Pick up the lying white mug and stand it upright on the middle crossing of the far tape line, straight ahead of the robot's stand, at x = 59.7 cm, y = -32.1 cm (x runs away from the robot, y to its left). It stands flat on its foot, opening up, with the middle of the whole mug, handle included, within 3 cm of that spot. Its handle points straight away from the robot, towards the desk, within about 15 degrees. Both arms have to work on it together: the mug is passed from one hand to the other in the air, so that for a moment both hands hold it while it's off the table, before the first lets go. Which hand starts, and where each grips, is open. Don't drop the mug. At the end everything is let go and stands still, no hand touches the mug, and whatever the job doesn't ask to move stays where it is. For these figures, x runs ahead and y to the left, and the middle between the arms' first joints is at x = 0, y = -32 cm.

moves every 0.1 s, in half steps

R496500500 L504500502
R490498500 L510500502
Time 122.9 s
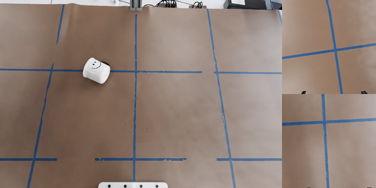C571 R704650318509598484599490496087 L294642332497600500599503484088

R462494504498500502500 L538500506498502500500
R434488505496498502500 L567500511496504502500
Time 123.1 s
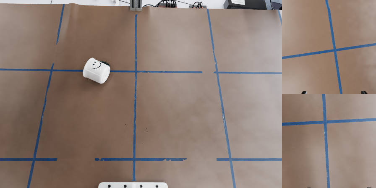C571 R702650318509598484599490496087 L296642332497600499599503484088

R386480509492498504500 L615498519494506502500
R346472513488496505500 L653498525492508504500
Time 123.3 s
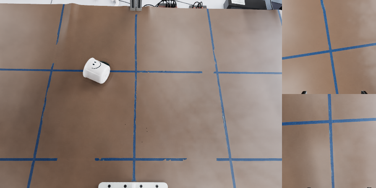C571 R699649318509598483599491496087 L299642333496600499599503483088

R311466517486496507500 L688498531490508504500
R289460518484494507500 L712498534488510507500
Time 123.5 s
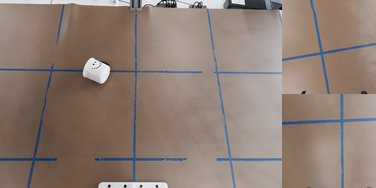C571 R686647320507598480600492498087 L312642335495600496598504481088

R275458519484494507500 L726500535486510507500
R267456517484494507500 L734500535486512507500
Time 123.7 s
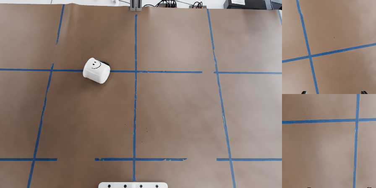C571 R673644321506597477600493499087 L325642337494600494598505479088

R263456517484494509500 L738500535486512507500
R261456517482494509500 L740498535486512505500
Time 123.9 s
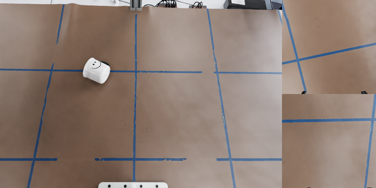C571 R659642322505596474600495500087 L339642339492599491597506476088

R261456517482494509500 L740498535486512505500
R261456517482494509500 L740498535486512505500
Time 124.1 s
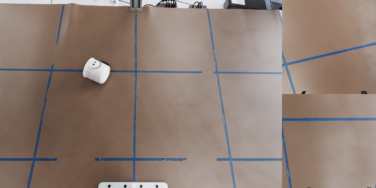C571 R645639323504595470600497502087 L354642342491599488596506474088

R261456517482494509500 L740498535486510505500
R260456515484494509500 L740500535486510505500
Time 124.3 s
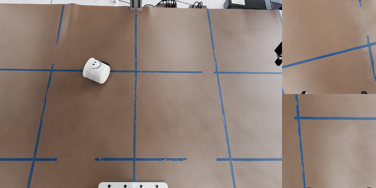C571 R630637325502594467600499503087 L368642344490598486596506471088

R260456515484496509487 L740502535486510505500
R260456515484496509487 L740506535486510505500
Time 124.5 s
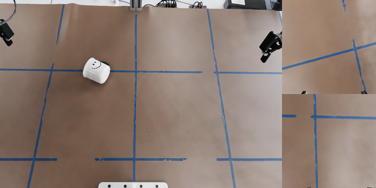C571 R616634326501593464600501504087 L382642346489598483595506469088

R261456517484496509477 L740518535484512505500
R261456517482494509477 L740530533484512505500
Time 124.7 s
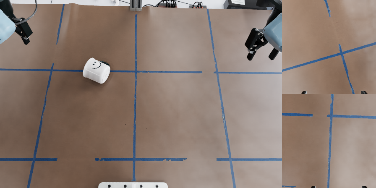C571 R602631327499592461600503505074 L396643349487597480594506467088

R261456517482494511480 L740546533484512505500
R259456518482494511481 L740560533484510505500
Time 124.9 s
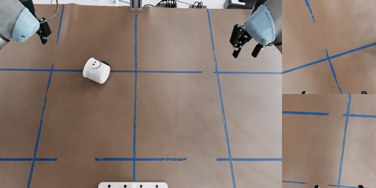C571 R588629328498591458600505506064 L411646351486596477593506465088

R260456515484494511480 L740572533486510505500
R262456515484496511482 L740580535486510505500
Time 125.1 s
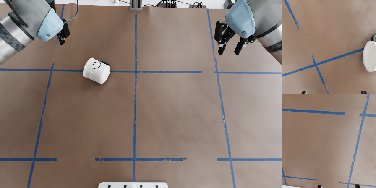C571 R573626329497589454599507507055 L425650353484595474593505463088

R276458515484496509484 L732580533486510503500
R288460514486496509485 L722580529486510503500
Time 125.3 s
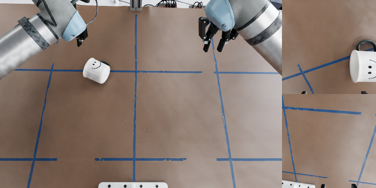C571 R560624330495587452599510508045 L439655355483594472592505461088

R318466511488496507494 L695570525488510503500
R344470509490496506494 L671562522490508502500
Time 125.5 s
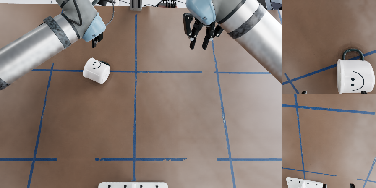C571 R548622331494586449599511508040 L451659357482594470591504459088

R382478506492498504500 L633548516492506502500
R412482504494498504500 L603536511494504500500
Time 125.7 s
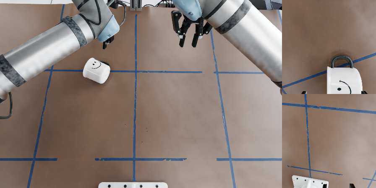C571 R541621332494585448599513509039 L460663358481593468590504457088

R444488503 L568524507
R466492502 L542516504
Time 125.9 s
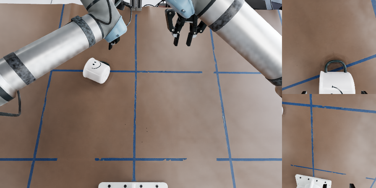C571 R537620332493585447599513509039 L463664359481593468590504457088

R480496501 L526508501
R488498501 L516504499
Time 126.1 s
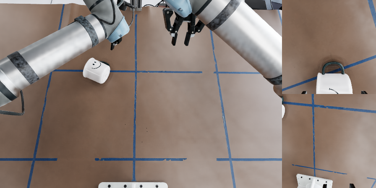C571 R535619332493584447599514509039 L466665359481593467590503457088

R494498498 L510502500
L506500500
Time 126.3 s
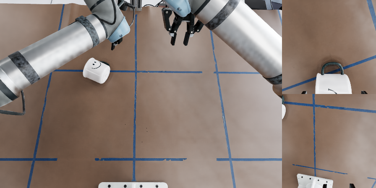C571 R535619332493584447599514509039 L466665359481592467590503457088

L506500500
L504500500
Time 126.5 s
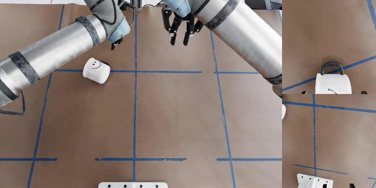C571 R535619332493584447599514509039 L466665359481592467590503457088

L504500500
L504500500
L504500498
L504498498
L504498498
L504498498
L504498498
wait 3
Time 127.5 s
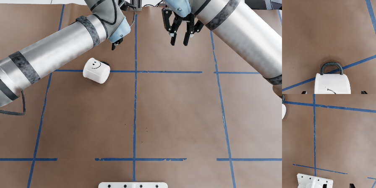C571 R535619332493584447599514509039 L467665359481593467590503456088

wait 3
L500504504
L500508506
L502528510500502500500
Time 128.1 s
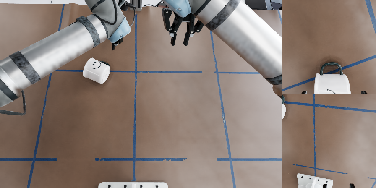C571 R535619332493584447599514509039 L467665359481593467590503457088

L505544514500504500500
L502568510
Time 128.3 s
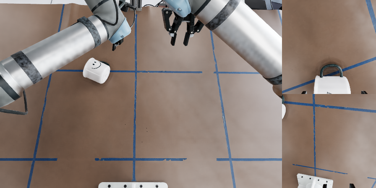C571 R535619332493584447599514509039 L467668360481592467590503456088

L496588504
L490602490
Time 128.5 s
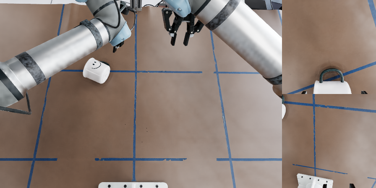C571 R535619332493584447599514509039 L467673360481592467589503455088

L483610479
L481608473
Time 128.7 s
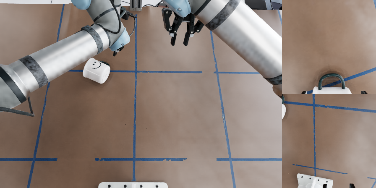C571 R535619332493584447599514509039 L467679359481593467589503455088

L476606467
L472594467
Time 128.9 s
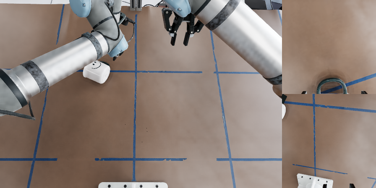C571 R535619332493584447599514509039 L466685357481593468589503455088

L474580467
L477558471
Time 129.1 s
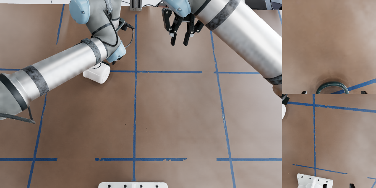C571 R535619332493584447599514509039 L464690355481593467589503455088

L481542475
L487526483
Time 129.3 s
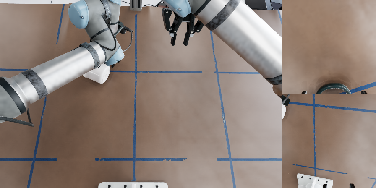C571 R535619332493584447599514509039 L463693353480592467589503455088

L491516488
L494510494500502500460
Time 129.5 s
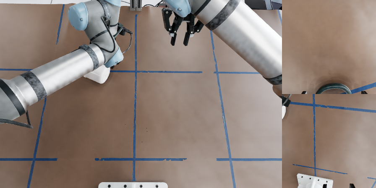C571 R535619332493584447599514509040 L463694353480592467589503455088

L496506498500502500460
L496504500500502500460
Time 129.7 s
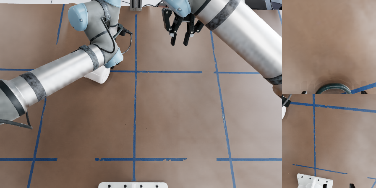C571 R535619332493584447599514509040 L463694352480592467589503455081

hold
L496502500500500502460
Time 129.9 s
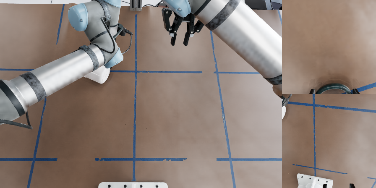C571 R535619332493584447599514509040 L463694352480593467589503454065

L496502500500500502460
L496502500500500502460
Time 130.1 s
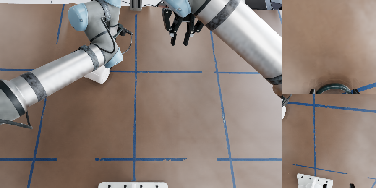C571 R535619332493584447599514509040 L463694352480592467589503454065

L496502500500500502460
hold
L496502500
L496502500
L496498500
L496494500
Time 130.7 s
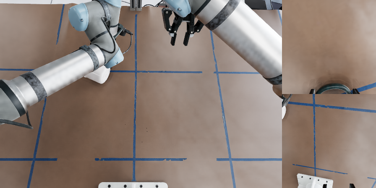C571 R535619332493584447599514509040 L463694352480592467589503454065

L496474500
L498454500
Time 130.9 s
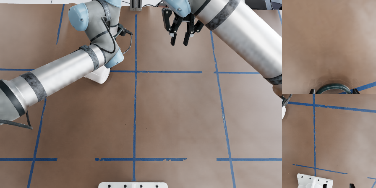C571 R535619332493584447599514509040 L463693352480592467589503454065

L502420498504504496490
L504390496506510492490
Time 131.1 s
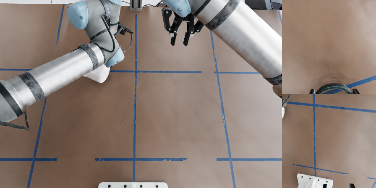C571 R535619332493584447599514509040 L463689352480592468589503454065

R496502500 L517366483517526479490
R494502500 L533350468527544469490
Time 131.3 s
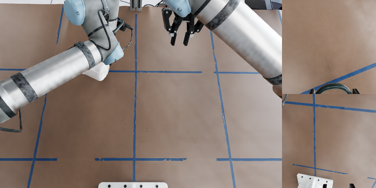C571 R535619332493584447599514509040 L464682351482594471587501450065

R472504501 L550348452544568458490
R450508500 L565348435558588449490
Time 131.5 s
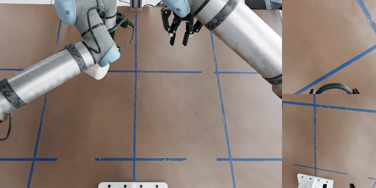C571 R534619332493584447599514509040 L467673349487597480580499440065

R412514500 L578366420574604450490
R378518500 L590380410584616452490
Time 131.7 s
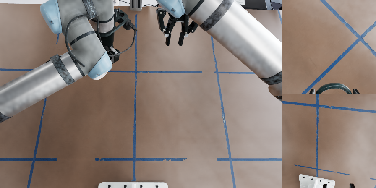C571 R529620332493584447599514509040 L472666345495600496565500424065

R348522499 L596406405594620461490
R328524500 L600424405601620469490
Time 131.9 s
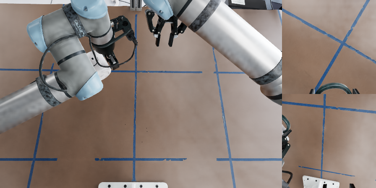C571 R521621332493584447599514509040 L477660339505599515544511411065

R316524499 L600444405607616481490
R312526499 L600458407612612491490
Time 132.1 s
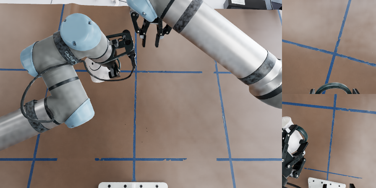C571 R513622332493584447599514509040 L482658335514595529527524407065

R320524499 L594468411610598501490
R332524498 L586476416608586507490
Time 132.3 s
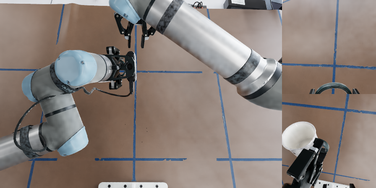C571 R499624332493584447599514509040 L490656328526583549502551414065

R358520497 L571480429595568510490
R380516498 L557484439583554512490
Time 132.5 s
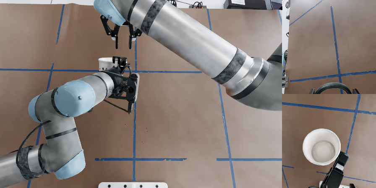C571 R489625332493584447599514509040 L495655324534572561488568427065

R412512498 L540488454563536509490
R436510499 L527494469544524508490
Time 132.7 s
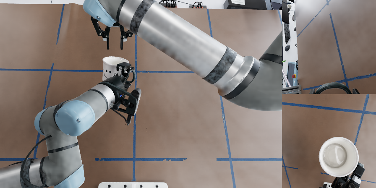C571 R483626332493584447599514509040 L498654321538563568480577439065

R460506498 L515496481528514505490
R476504499 L508498490516508503490
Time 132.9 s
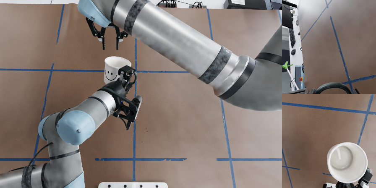C571 R481627332493584447599514509040 L499654319540559570477581445065

R488504499 L504498496510504502490
R494502500
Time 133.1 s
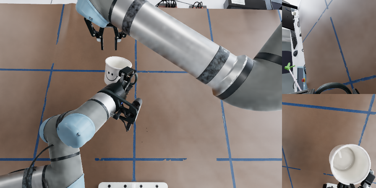C571 R480627332493584447599514509040 L499654319541558571477582447065

hold
hold
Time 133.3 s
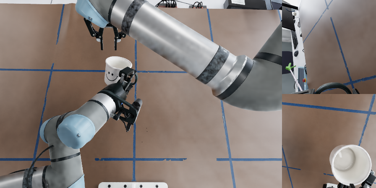C571 R480627332493584447599514509040 L499653319541557571476582448065

hold
hold
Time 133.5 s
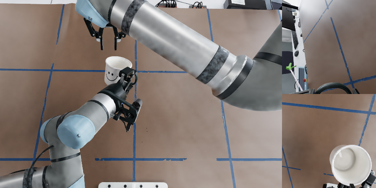C571 R479627332493584447599514509040 L499653319541557572476582448065

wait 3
R500504500
R498506502
R496522504
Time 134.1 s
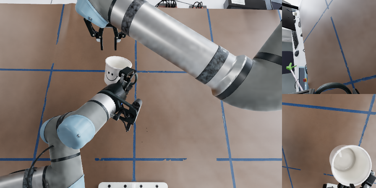C571 R479627332493584447599514509040 L499653319541556572476582449065

R492536506
R488554501
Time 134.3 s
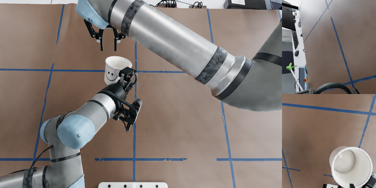C571 R479629332493584447599514509040 L499653319541556572476582449065

R484570493
R481576479
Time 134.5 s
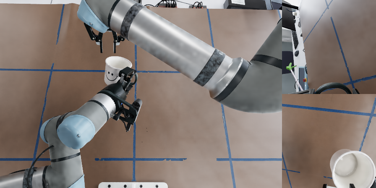C571 R478632332493584447599514509040 L499653319541556572476582449065

R482582469
R486580463
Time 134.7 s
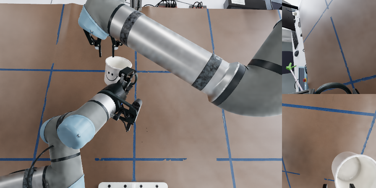C571 R476637330493584447599514509040 L499654319541557572476582448065

R488576461
R490562464498500498491
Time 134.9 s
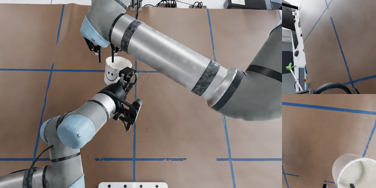C571 R475642328493584447599514509040 L499654319541557572476582448065

R493550470498500498491
R495536478498500498488
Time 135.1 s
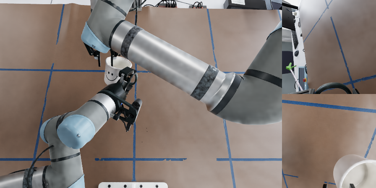C571 R475645326493584446599514509035 L499654319541557572476582448065

R499526486
R502516492500502500468
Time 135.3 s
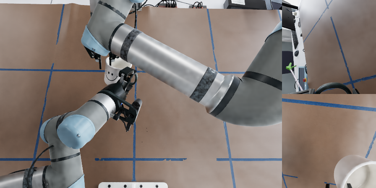C571 R474646325494584446599513509029 L499654319541557572476582448065

R504510496500502500469
R504508498500502500472
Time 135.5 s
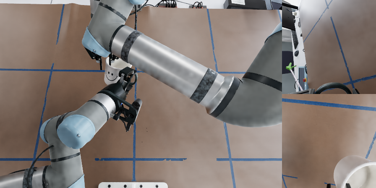C571 R474647325493584446599513509027 L499654319541557572476582448065

R504504500500500500472
R502502500500500500487
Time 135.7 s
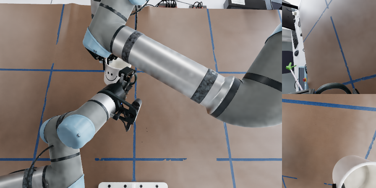C571 R475647325493584446599513508010 L499654319541557572476582448065

R500502498500500500490
R500502498500500500490
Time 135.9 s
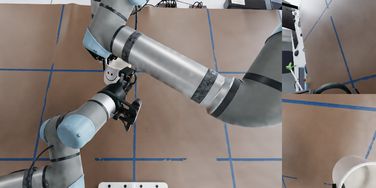C571 R475647325493584446599513508010 L499654319541557572476582448065

R500502498500500500490 L502500498500500500523
L502500498500500500523
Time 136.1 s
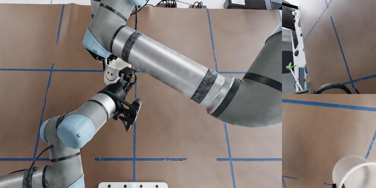C571 R475647325494584446599513508010 L499654319541557572476582448065

L502500498500500500523
L502498498500500500523
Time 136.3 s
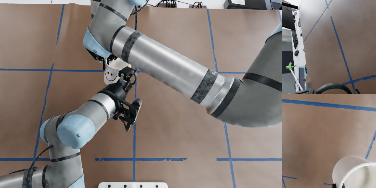C571 R475647325494584446599513508009 L499653319541557572476582449075

L497490486500500500521
R502500502500500500491 L491484476
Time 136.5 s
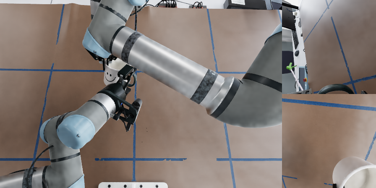C571 R474647324494584446599513509009 L499653319541556572477583449087

R502500502500500500491 L478466451
R502500502500500500491 L467450428
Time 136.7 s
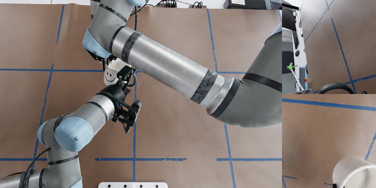C571 R474647324494584446599513509009 L498651316541556572477583449087

R504500502500498502491 L450436408
R506500502502496504491 L437426393
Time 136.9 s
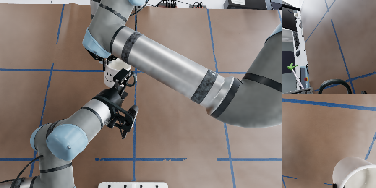C571 R475647324493584446599513509009 L496647311541556572477583449087

R514500505509482512491 L417428396
R524500509517468519491 L401432403
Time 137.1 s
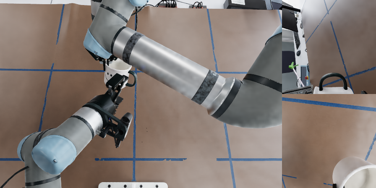C571 R475647324493584447598514510009 L493644306541556572477583449087

R541500514529442531491 L388446421
R553500519538422540491 L379460438
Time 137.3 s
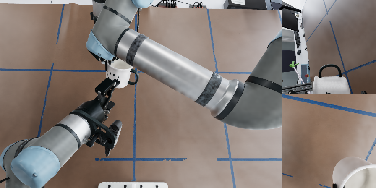C571 R477648325494587451596520522009 L485639299541556572477583449087

R565500523546402546491 L380472454
R571500525552388548491 L380480464
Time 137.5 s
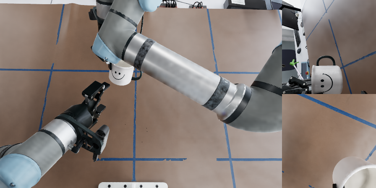C571 R481648326494590458587526542009 L477637296541556572476582449087

R577504526554378543491 L395486473
R577506524556372539491 L407490478
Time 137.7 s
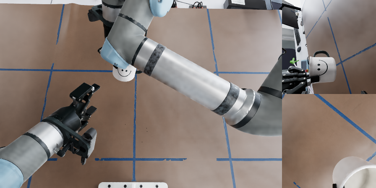C571 R484648328494593465576527559009 L472636295541556572476582449087

R579524524558368533491 L429494485
R579538524557366527491 L447496488
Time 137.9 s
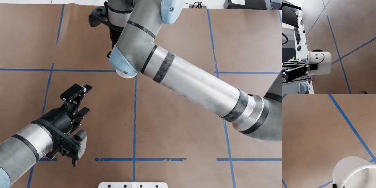C571 R490649329494597477549523584009 L466635294541556572476582449087

R577564524557366519491 L466498494
R575584524555368513491 L480500495
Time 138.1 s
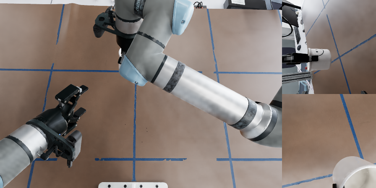C571 R495652331495599487522514597009 L464635293541556572476582449087

R567600521550380506491 L488500497
R561610519546390502491 L494502498
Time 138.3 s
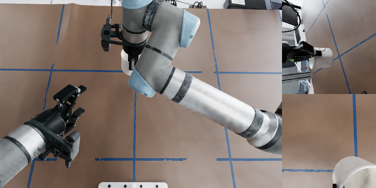C571 R499658332495600497496503600009 L463635293541556572476582449087

R551610516538410498491 L496502498
R541608512530428497491
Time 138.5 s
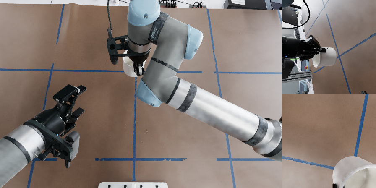C571 R502665333495600504476494597009 L463635293541556572476582449087

R528594509522450497491
R518582507514466497491
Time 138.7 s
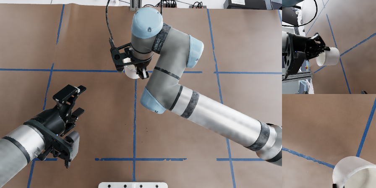C571 R504671334494599509464490593009 L463635293541556572476582449087

R512562505508480498491
R508546504504488498491
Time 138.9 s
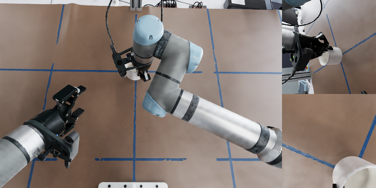C571 R505675334494599511459488591009 L463635293541556572476582449087

R504528502502494498491
R502518502
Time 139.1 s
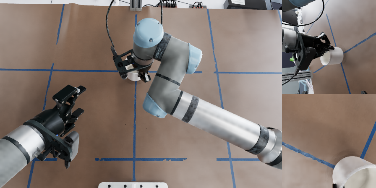C571 R505677334495599511458488590009 L463635293541556572476582449087

R502510500
R502506500
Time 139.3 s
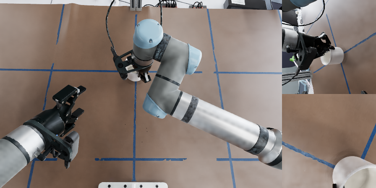C571 R505678334495599511458488590009 L463635293541557572476582448087

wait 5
R500502502
R500504502
R500506500
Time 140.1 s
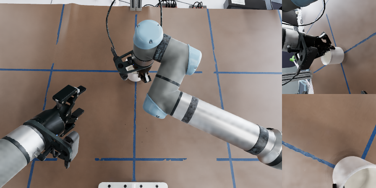C571 R506678334495599511458488590009 L463635293541557572476582448087

R498506500
R498506500
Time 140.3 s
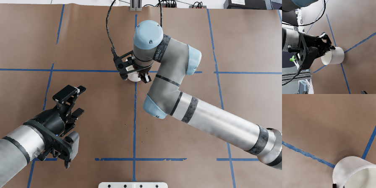C571 R506679334495599511457488590009 L463635293541557572476582448087

R498506500
R498506500
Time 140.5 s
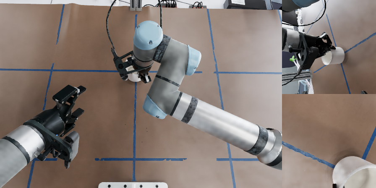C571 R506679334495599511457488590009 L463635293541557572476582448087

R498506500
R498506500
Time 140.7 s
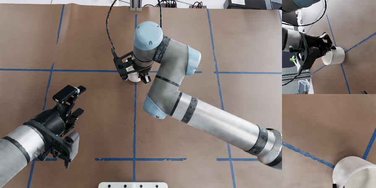C571 R506679334495599511457488590009 L463635293541557572476582448087

R498506500
R498506500
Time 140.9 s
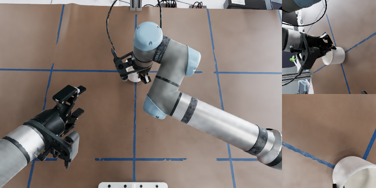C571 R506680334495599511457488590009 L463635293541557572476582448087

R498506500
R498506500
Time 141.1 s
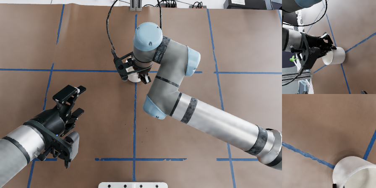C571 R506680334495599511457488590009 L463635293541557572476582448087

R498506500
R498506500
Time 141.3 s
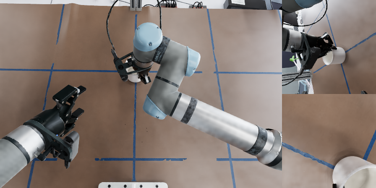C571 R506681334495599511457488590009 L463635293541557572476582449087

R500500500
hold
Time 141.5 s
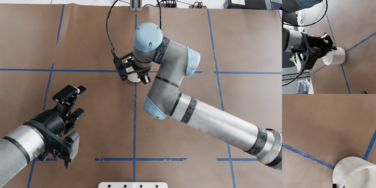C571 R505681334495599511457488590009 L463635293541557572476582449087

R502498500
hold
R500498500500500500525
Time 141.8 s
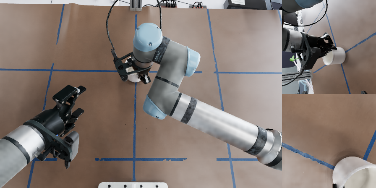C571 R505681334495599511457488590009 L463635293541557572476582449087

R500498500500500500525
R500498500500500500525
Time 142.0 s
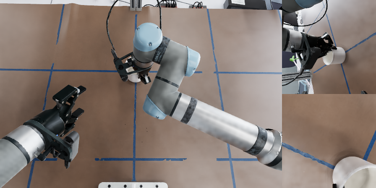C571 R506681334495599511457488590015 L463635293541557572476582449087

R500496500500500500525
R500482500500500500513
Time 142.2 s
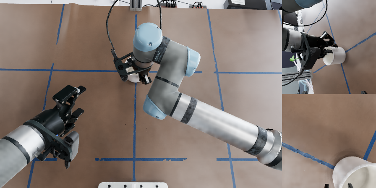C571 R506681334495599511457488590034 L463635293541557572476582449087

R500468500
R500434500
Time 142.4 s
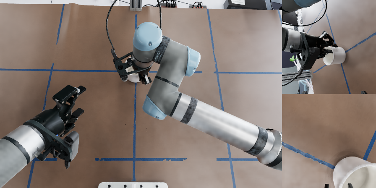C571 R506679334495599511457488590034 L463635293541557572476582449087

R500404502
R508378498500500500518
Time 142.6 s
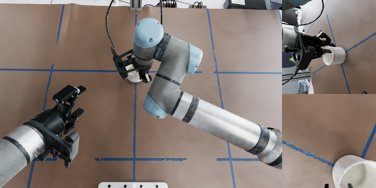C571 R506674334495599511457488590034 L463635293541557572476582449087

R516360495500500500518
R539362482500500502535
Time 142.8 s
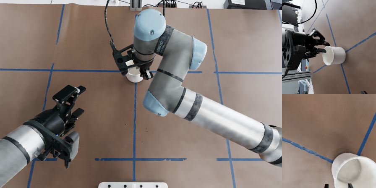C571 R507666333495599511457488590041 L463635293541557572476582449087

R561372471500500502535
R576400464500500502539
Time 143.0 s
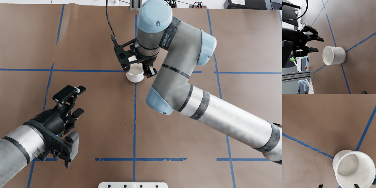C571 R509658332495599511457488590059 L463635293541557572476582449087

R586426460500500500535
R572452467500500500520
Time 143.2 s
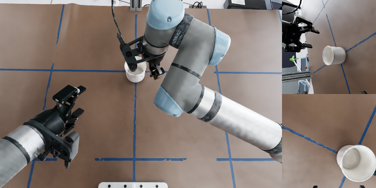C571 R514654329495599511457488590076 L463635293541557572476582449087

R559470473500500500518
R539482484
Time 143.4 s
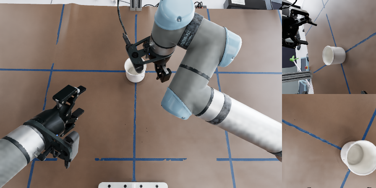C571 R518652327495599511457488590087 L463635293541557572476582449087

R524490491
R512494497
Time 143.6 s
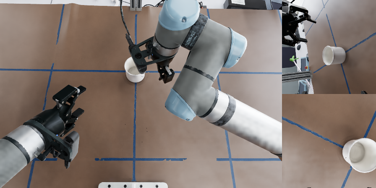C571 R520651327495599511457488590087 L463635293541557572476582449087

R506496500
hold
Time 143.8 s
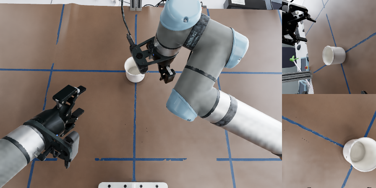C571 R521651326495599511457488590087 L463635293541557572476582449087

hold
hold
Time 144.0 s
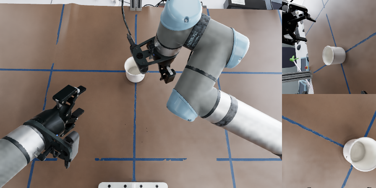C571 R521651326495599511457488590087 L463635293541557572476582449087

hold
hold
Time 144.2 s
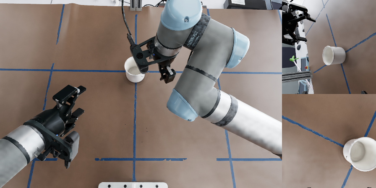C571 R521650326495599511457488590087 L463635293541557572476582449087

hold
hold
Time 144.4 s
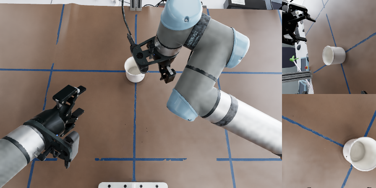C571 R521650327495599511457488590087 L463635293541557572476582449087

hold
hold
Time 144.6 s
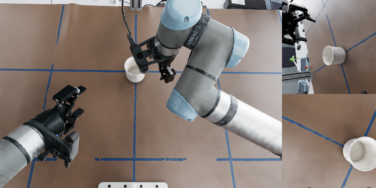C571 R521651327495599511457488590087 L463635293541557572476582449087

hold
hold
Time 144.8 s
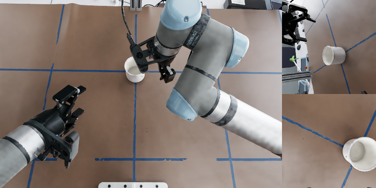C571 R521651327495599511457488590087 L463635293541557572476582449087

hold
hold
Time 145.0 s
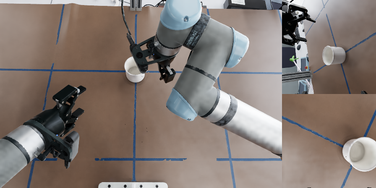C571 R520650327495599511457488590087 L463635293541557572476582449087

done
